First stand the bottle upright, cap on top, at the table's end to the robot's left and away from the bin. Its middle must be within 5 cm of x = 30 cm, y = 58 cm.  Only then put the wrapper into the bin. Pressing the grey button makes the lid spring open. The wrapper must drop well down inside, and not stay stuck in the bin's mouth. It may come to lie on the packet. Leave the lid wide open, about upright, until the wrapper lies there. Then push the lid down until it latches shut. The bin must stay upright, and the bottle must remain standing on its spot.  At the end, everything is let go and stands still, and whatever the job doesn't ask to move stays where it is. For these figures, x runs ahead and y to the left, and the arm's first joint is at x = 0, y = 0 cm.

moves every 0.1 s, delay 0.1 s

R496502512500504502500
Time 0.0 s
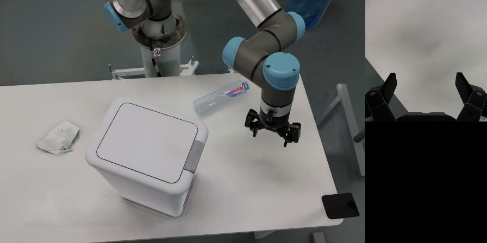C562 R568712342515598488588481456087

R493504524499508504500
R488506543499513508500
R485506553498516510500
R482508562497518511500
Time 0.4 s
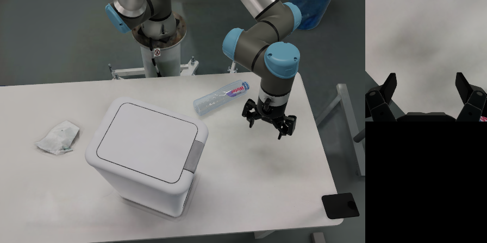C562 R565714352507599486584487447087

R481508563496518511500
R481509563495517511500
R481510563495516511500
R480512561496516510500
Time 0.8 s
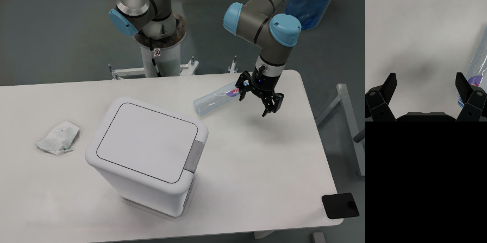C562 R558717375489598481571495429087

R480514560497516509500
R481515551498514507500
R484516544499512505500
R487517528499508503500
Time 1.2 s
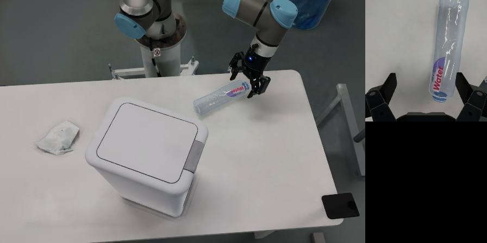C562 R550723396475595481556499417087

R490517519500506502500
R495511507
R498504503
hold
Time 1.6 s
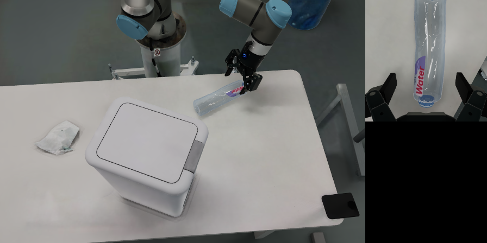C562 R547728402471594483551500414087

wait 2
R496511500
R492521499
R488531498500501501500
R488532497
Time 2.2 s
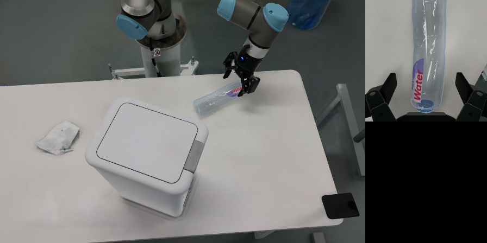C562 R545733402471594483551500414087

R490527496
R493521496
R496510498500500500460
R498504499500500500460
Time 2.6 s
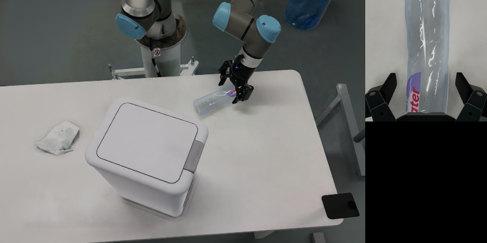C562 R542742401470594483550500413087

R499500500500500500460
R500500500500500500461
R500500500499500500471
R500500500499500500471
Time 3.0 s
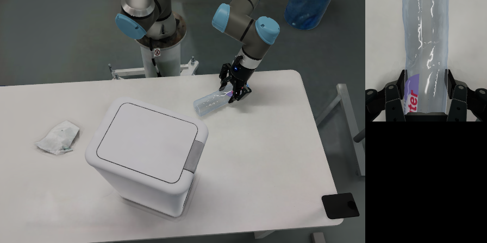C562 R542742401470594483550500413058

R500500500500500500471
hold
hold
hold
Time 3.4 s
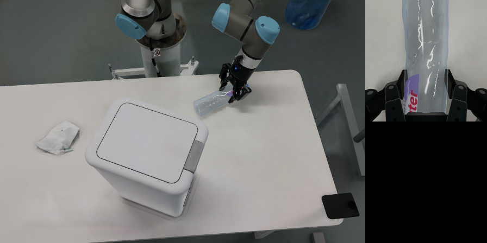C562 R542742401470594483550500413058

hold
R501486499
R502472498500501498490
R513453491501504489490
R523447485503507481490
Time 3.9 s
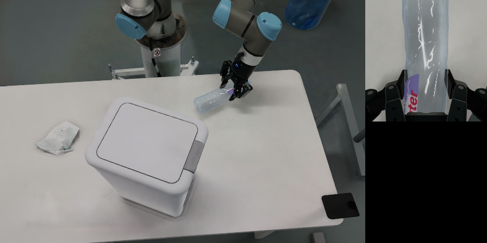C562 R543736401472595484549500413058

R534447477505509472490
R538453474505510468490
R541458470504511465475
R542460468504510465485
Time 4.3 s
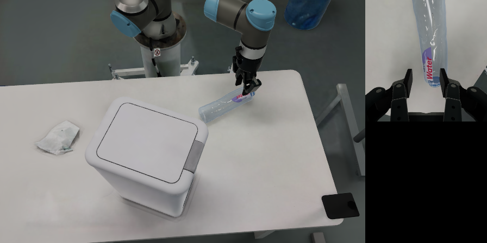C562 R555718393504600491537490408037

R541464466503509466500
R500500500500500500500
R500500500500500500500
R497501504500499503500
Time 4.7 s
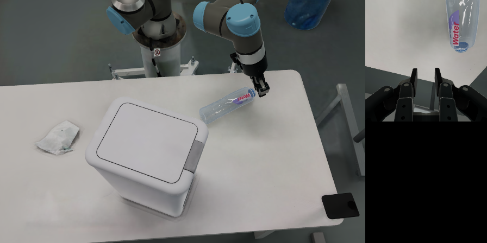C562 R564711386528596493527485405029

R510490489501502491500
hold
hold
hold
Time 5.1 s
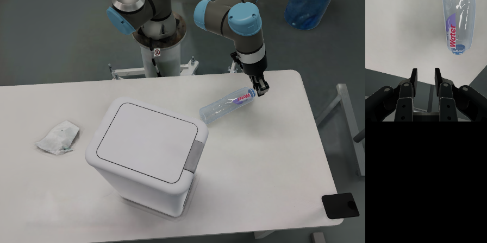C562 R565710386531595494526485405029

hold
R492507505498497506523
R484515510496493512523
R478524520496490522540
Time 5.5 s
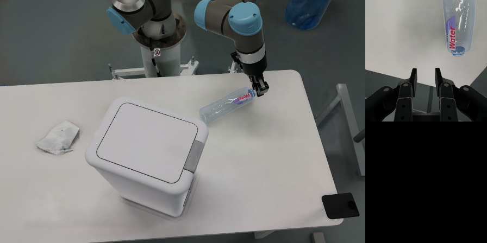C562 R563711386527596493529485405037

R477527525498490528540
R479527522499490529535
R482524514498491526525
R486523506498493518512
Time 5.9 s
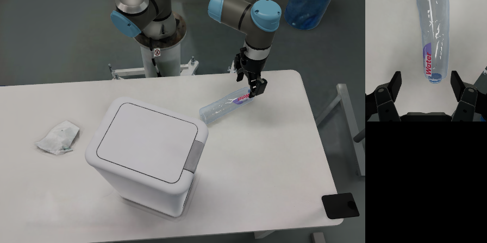C562 R555721394495599491544494410081

R489523503498495513500
R494515501499497506500
R497507501500498503500
hold
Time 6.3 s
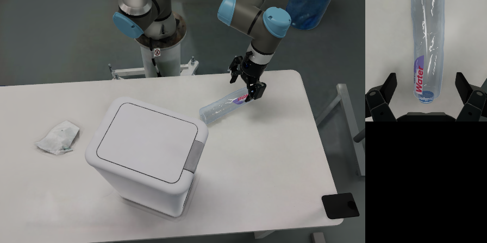C562 R551727395481597488550499413087

hold
hold
hold
R497511499
R495522498499500501500
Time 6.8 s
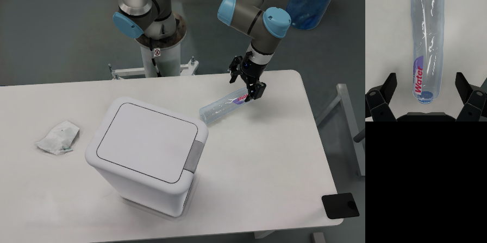C562 R551728395481597488550499414087

R492532498
R491534497499499502500
R493528498
R494522497
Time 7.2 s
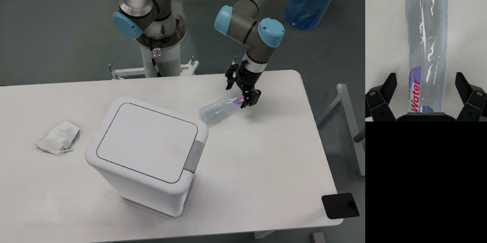C562 R549738394480597487551499414087

R497511499500500500460
R498505499500500500460
R500500500500500500460
R500500500500500500461
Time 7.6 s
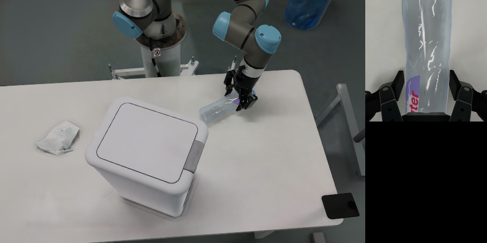C562 R548742393479597487551500414064

R500500500500500500471
R500500500500500500471
R500500500500500500471
hold
R500486500500501499490
R501471499
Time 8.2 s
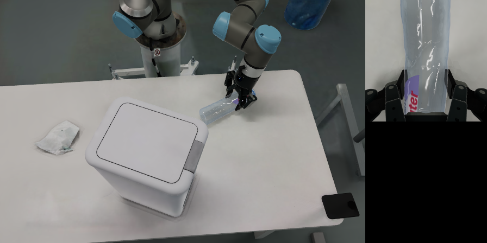C562 R548742393479597487551500414058

R510452493502503489490
R519444488503505481490
R528443482504508471490
R532448480504509468490
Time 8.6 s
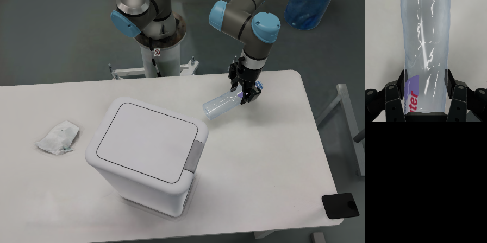C562 R552726391494599491546495412058

R534455477504510465490
R535458476504510465490
R535465474503510466490
R535470474502510466490
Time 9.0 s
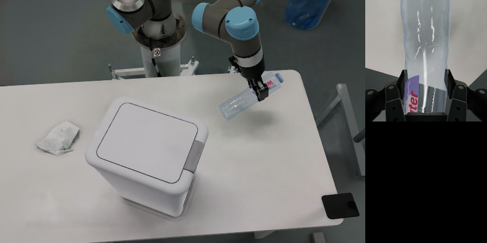C562 R565709383536593495530483406058

R532478475503511466490
R529483478505510466490
R524490481509508466490
R521494484510507465490
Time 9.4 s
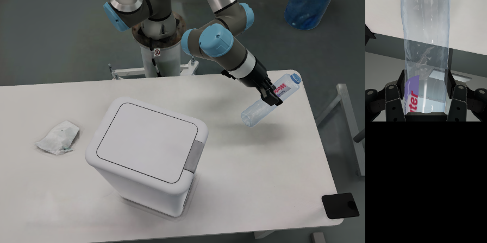C562 R577700374572569492509480402058

R516501487512505468490
R513503489511504470490
R509508492510502477490
R506513494508502481490
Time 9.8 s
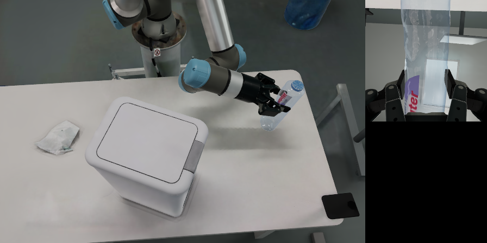C562 R583700369593537494497493400058

R504519497505501490490
R502523498502501495490
R501516500
R501507499
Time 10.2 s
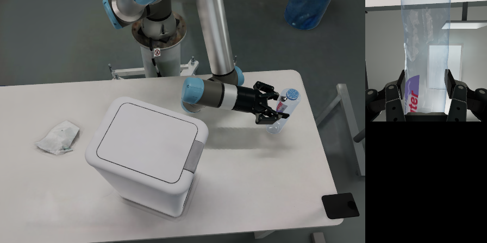C562 R584707368597525495495500400058

hold
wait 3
R500506500
R500512500
R500515500
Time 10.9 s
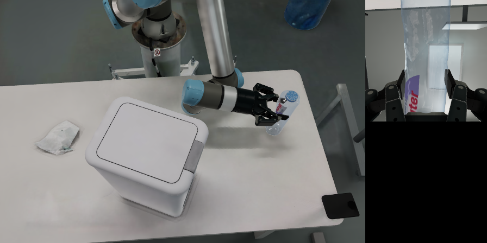C562 R584709368597524495494500400058

R500515500
R500509500
R500503500
R500499500500500499529
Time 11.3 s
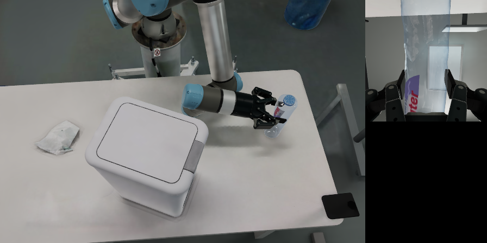C562 R584713368597525495494500400058

R500499500500500499529
R500499500500500500529
R500499500500500500521
R500499500500500500507
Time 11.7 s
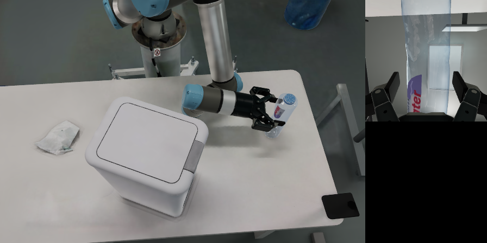C562 R584713368597524495494500400083

hold
hold
hold
R486498501
R472496502
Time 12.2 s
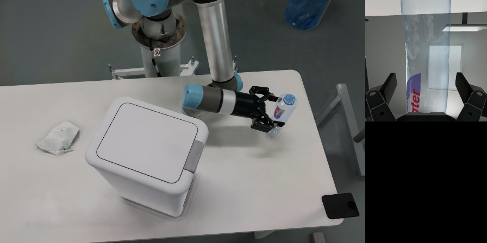C562 R584713368597524495495500400087

R452488500500503503493
R443480496501505507493
R443465485502512516473
R450456477504516522480
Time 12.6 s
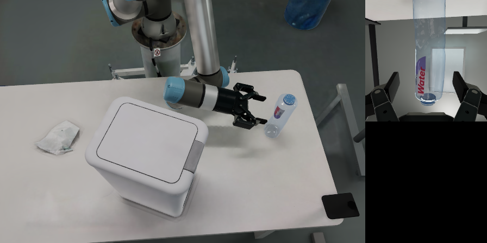C562 R567708366595530491490501401080

R457449469503520527464
R459449466503520527481
R464448461501520528471
R467447459501520527486
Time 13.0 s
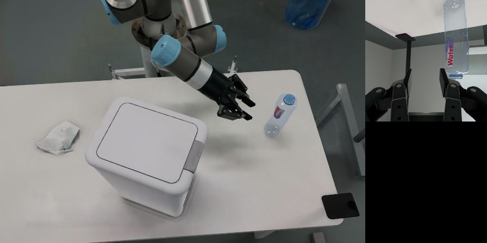C562 R551691355575560471466497406043

R471447457500519528478
R472447456500519528490
R474447455500518528481
R473448454500519528490
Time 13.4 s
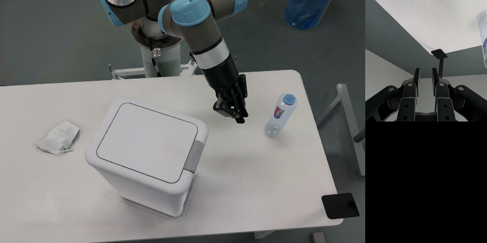C562 R540672339540581457448482417021

R470452454501519528482
R467455454502519528491
R459467456506520525489
R453477457508521524500
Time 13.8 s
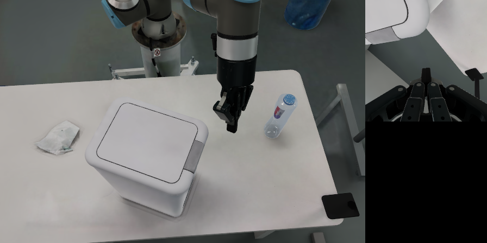C562 R529655322498589454439463430002

R452496467509518518500
R457506476507514513500
R471515490504508506500
R482515496502504503500
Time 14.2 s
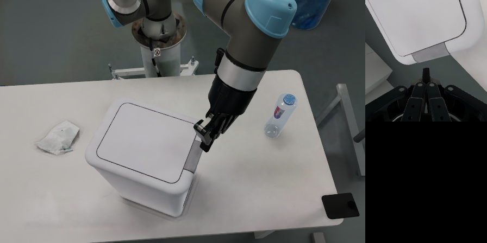C562 R513653310470589466434455440000

R493511501
R497503500
R500499500
hold
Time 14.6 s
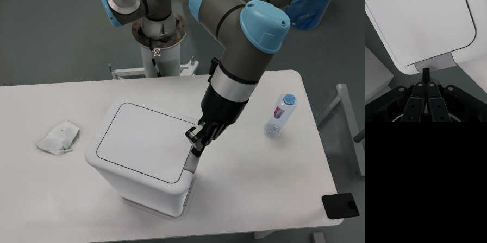C562 R510656309468589468434455440000

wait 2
R500505500
R500511500
R499513500
R499510501
R500507501
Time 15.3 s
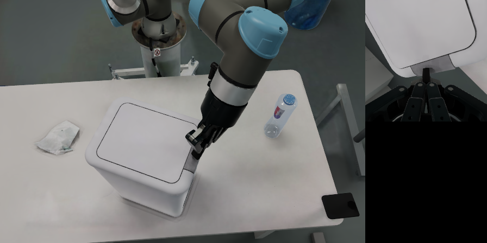C562 R510660309468589468434455440000

R500506500
R500504500
R500502500
hold
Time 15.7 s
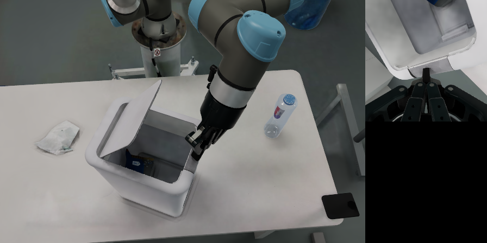C562 R510662309468589468434455440000

hold
hold
R504489500
R509477500499501499500
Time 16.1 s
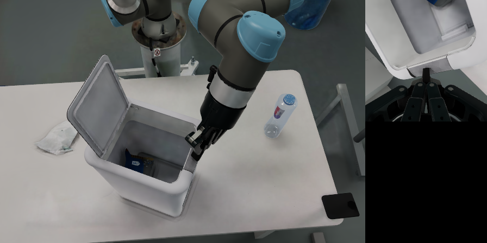C562 R510661310468589468434455440000

R504473513498504497514
R495479527497506494500
R482483548496509491507
R477483558495511489494
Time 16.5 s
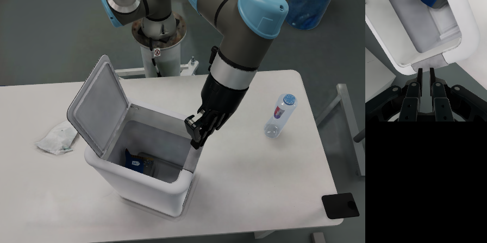C562 R510653316471590467429457445013

R468487564495513488500
R464490562495513488504
R457497558497512488510
R453500555498511489510
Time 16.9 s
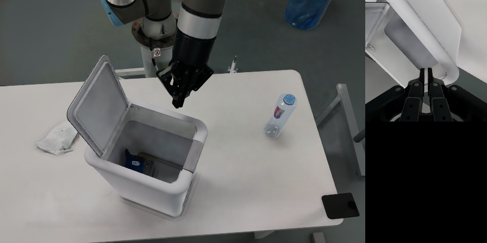C562 R498649338479592466415466460010

R446507547499509490510
R442512541500507490505
R437519531502504491508
R436523524503503492500
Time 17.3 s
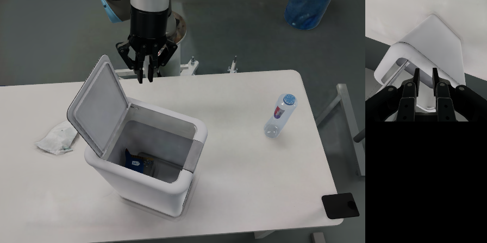C562 R478652355488594467408477469022

R434528515504501494507
R435531510505500495500
R434533506506498496506
R435535504506498496500
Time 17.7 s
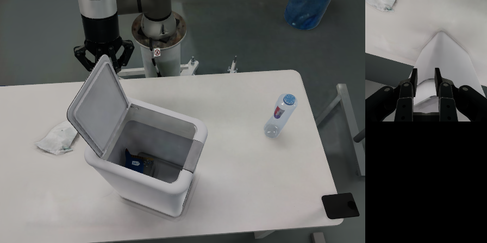C562 R454662360495596472406486469029

R435536503506498495505
R437538502507499493500
R439539500507499491500
R439541499508499490500
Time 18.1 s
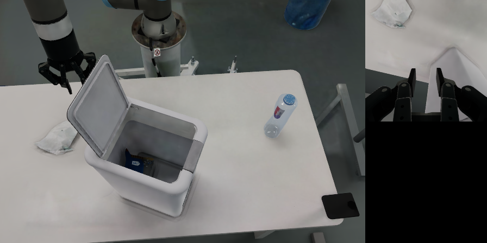C562 R430675361503598481406496467034

R441544498508500488500
R443546497509500487500
R446548495509501485505
R447549494509501484505
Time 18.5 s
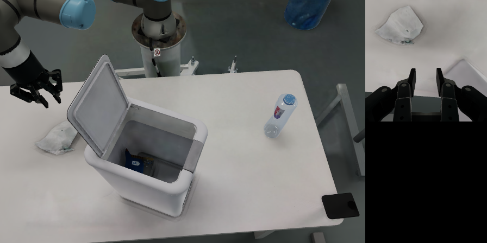C562 R409691360518598491407514467034

R449552492510503481505
R451553491510503480500
R454555489511503478500
R456555489511503478500
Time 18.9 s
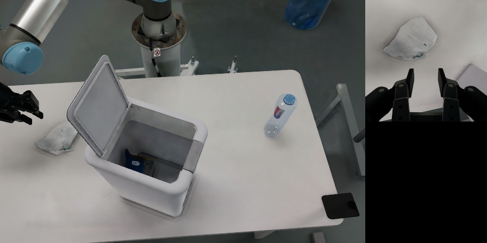C562 R391709357540591503412540473039

R462551490510503480500
R468545492509503483500
R482536495506502488500
R490530497504502492500
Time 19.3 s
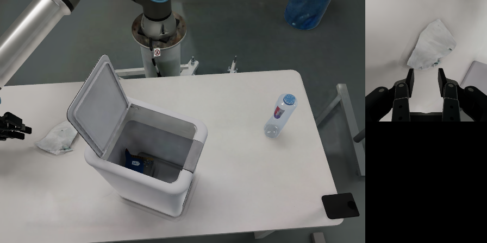C562 R378727353561578512424562483039

R498516499501501497500
R498507500
hold
hold
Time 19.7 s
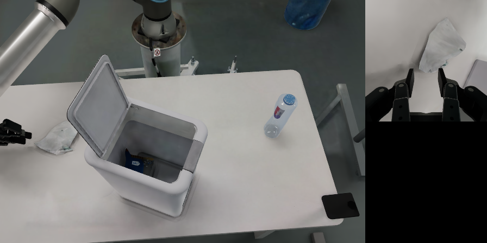C562 R376732353565575512426566485039

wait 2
R504512501501501499500
R508524501501502498500
R513525502
R517519502
R518508503
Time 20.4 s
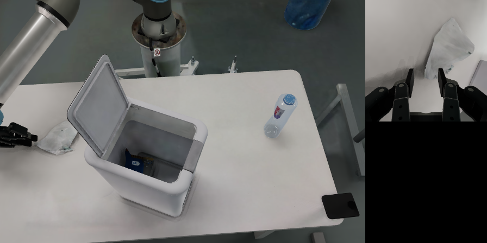C562 R379739354566574512427567487039

R516502502
R509499501
R504500499
R501499499500500500460
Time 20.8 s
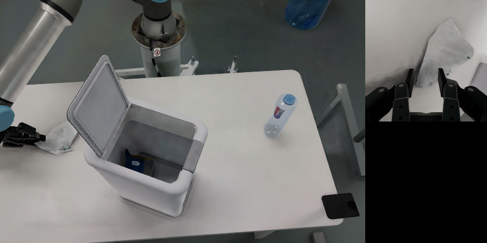C562 R384741355566574512427567487039

R501499499500500500460
R501500499500500500462
R501500499500500500479
R500500500500500500494
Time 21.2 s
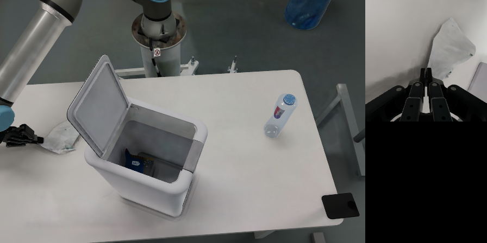C562 R384741354566574512427567487004

hold
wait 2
R501487501
R501473501
R509453506500500502497
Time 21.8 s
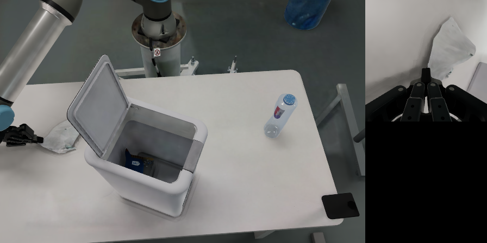C562 R384739355567574512427568487002

R516444511499500503497
R528440520499500505497
R534445524499499505498
R539446526500499506498
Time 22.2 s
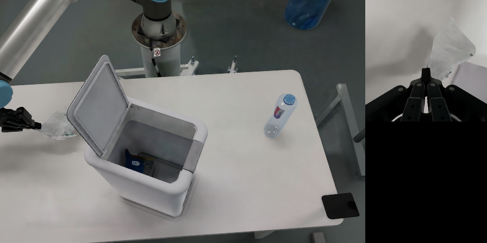C562 R391719359563576511425564486002

R540447525499499506498
R541447523499500507498
R542448520498500508498
R544447516498501509498
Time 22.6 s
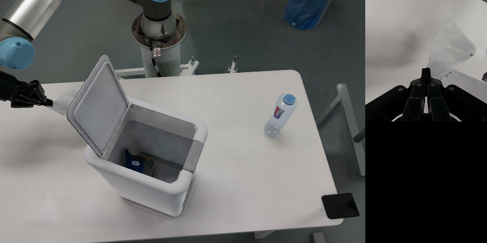C562 R406699369557581511420558485002

R545447514498501509498
R546447509498501510498
R546448506497500511498
R547449502496500512498
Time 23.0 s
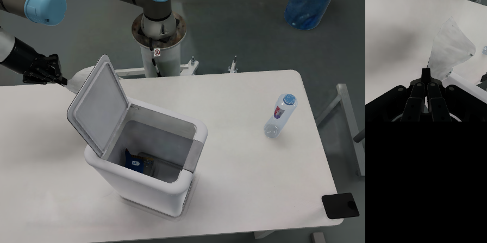C562 R422679373547588508413547484002

R548449500496500512498
R549450495496501512498
R549450492496501513498
R549450487495502514498
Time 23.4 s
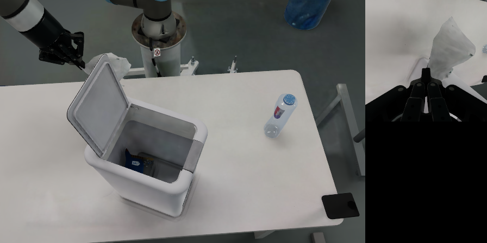C562 R440661373533594503407533482002

R549451485494501514498
R550453481494502514498
R550454479494501514498
R547456472493502515498
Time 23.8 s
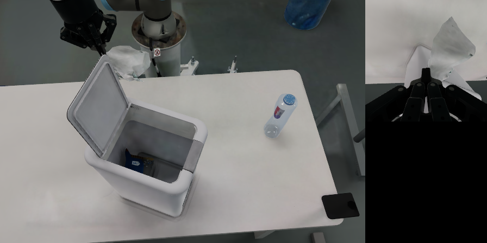C562 R458643367516599495403514483002

R545458467492502516498
R539464454490503516498
R534469446489503516498
R522480437487503514498
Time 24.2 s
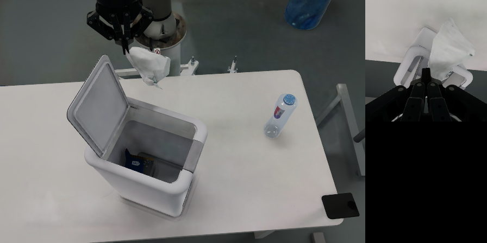C562 R474628354496599483401493485002

R516486433486503513498
R506496438488502510498
R502499446490502508498
R498503461493501506498
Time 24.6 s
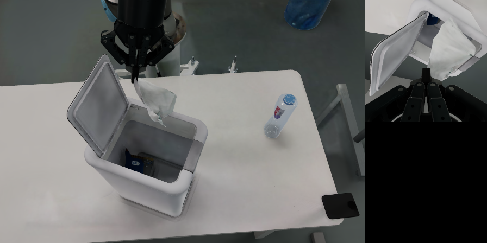C562 R480623332480593468403476491002

R498502470494501504498
R499502484497500502498
R500501492
hold
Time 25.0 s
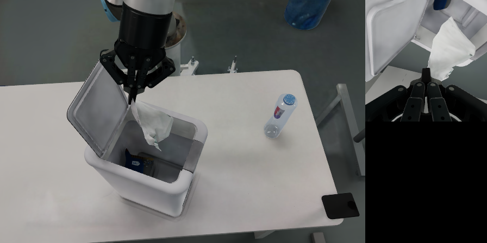C562 R480624322476589462404472493002

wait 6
R500515500
R500529500
R499543501
R499545501
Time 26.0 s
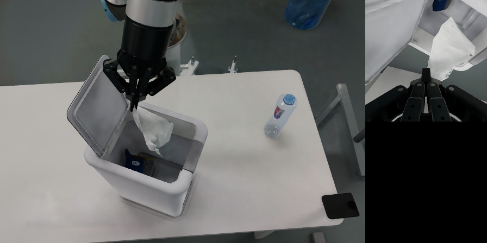C562 R480631321476589462404471493002

R499540501
R500531500
R500515500500499500533
R500506500500499500533
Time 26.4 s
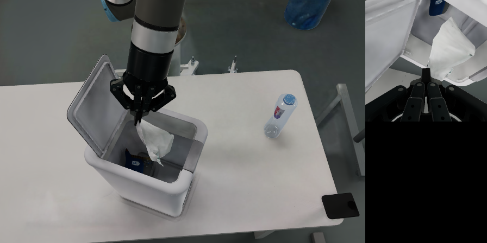C562 R479644321476589462404471493002

R500499501500499500532
R500499501499500500518
R500499501499500500505
hold
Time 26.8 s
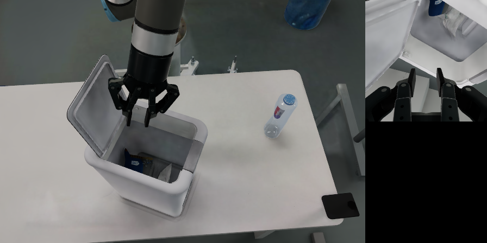C562 R479645322476589462405471493035

hold
hold
R500486501501497501496
R500471503502493503500
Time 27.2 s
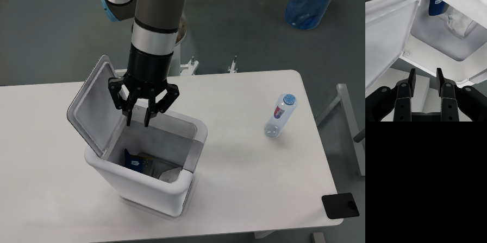C562 R479645322476589462405471492034

R498448505502488504487
R495438507502486504490
R482434512502490495480
R470439516502494487488
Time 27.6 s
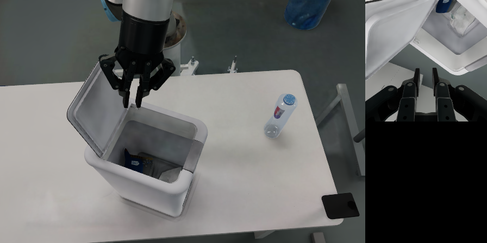C562 R478626324478589461408468478021

R455454520501499478481
R450466522500500475491
R449494522497491480490
R454511521492481488500
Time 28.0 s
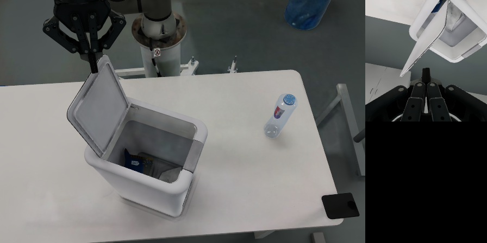C562 R462610331503592461404493474001

R471534513491481496500
R484538507494488498500
R508530498498495500500
R520516493
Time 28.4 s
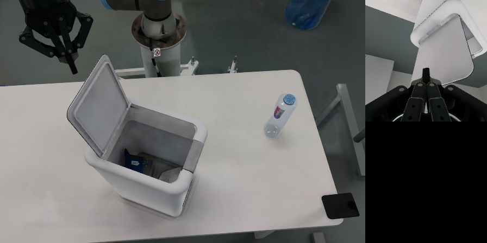C562 R453620335518588456410497457000

R536504487
R541502484
R549506481
R552509479
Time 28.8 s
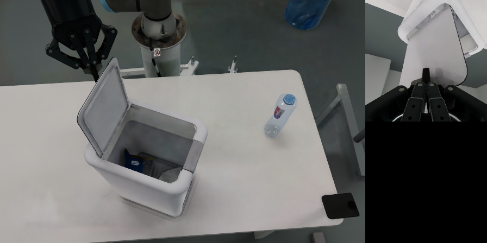C562 R465623331518588456410497456000

R554519479
R553527479
R549538481
R545544482
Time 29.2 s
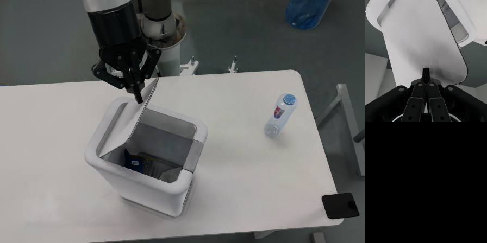C562 R485629324519588456410496456000

R536550486
R531552488
R521550492
R516547493
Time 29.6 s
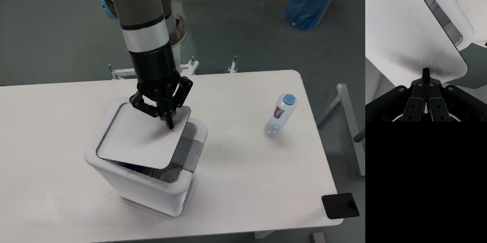C562 R498647319519588456411496456000

R508536496
R505527498
R501518500
R501514500
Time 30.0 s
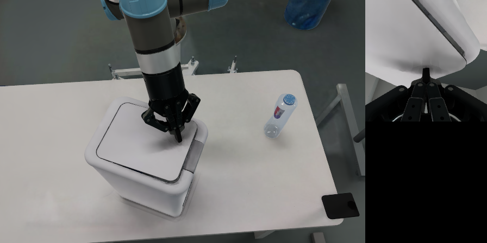C562 R501658318519587455410496456000

R501509500
R501506500
R500504500
R500503500
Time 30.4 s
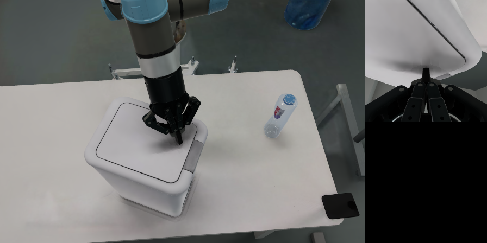C562 R502660318519588455410496456000

R500503500
R500503500
R500503500
R500502500
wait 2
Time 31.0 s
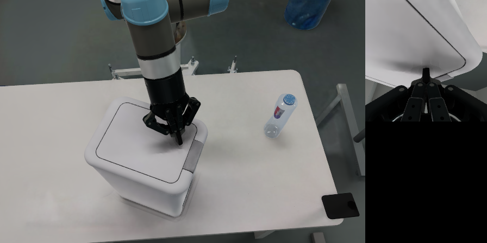C562 R502661318518588456410496456000

R499489505500500500514
R499478510
R497464522499500500538
R496457531499500500526
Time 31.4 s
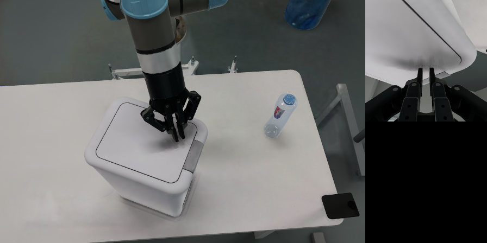C562 R501657321518588456410497456014

R495460535499500500540
R496467532500500499540
R497476524499500499540
R498482518499500500534
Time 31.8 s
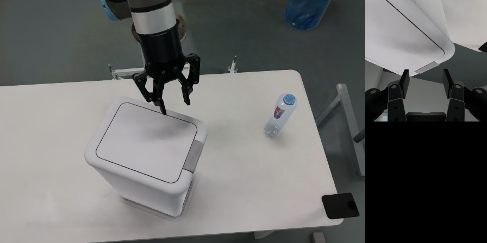C562 R500644332518588456410497456060

R499491509499500500520
R499495504500500500507
R499498501
R500497500
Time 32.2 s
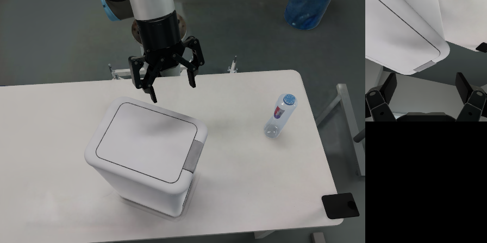C562 R499642336518588456410497456087

R500497500
R500497500
R500498500
hold
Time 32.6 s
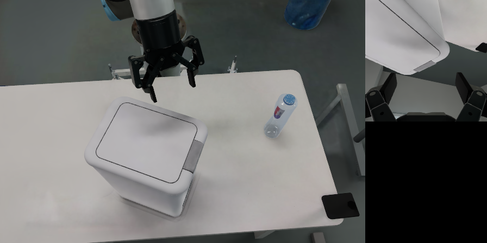C562 R499641336518588456410497456087

hold
hold
hold
hold
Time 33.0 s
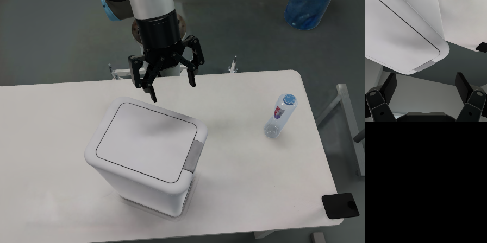C562 R499641336519588456410497456087

hold
hold
hold
hold
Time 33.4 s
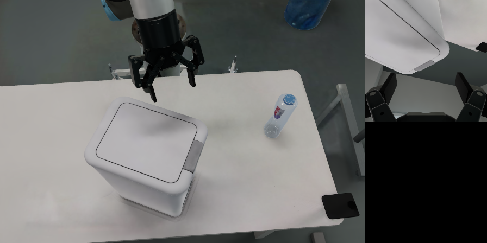C562 R499641336519588456410497456087

hold
hold
hold
hold
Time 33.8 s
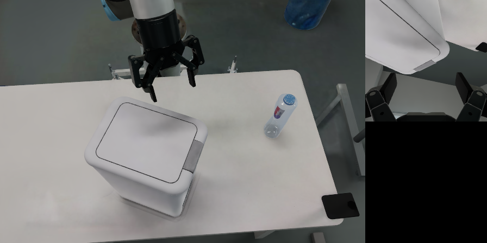C562 R499641336519588456410497456087

done
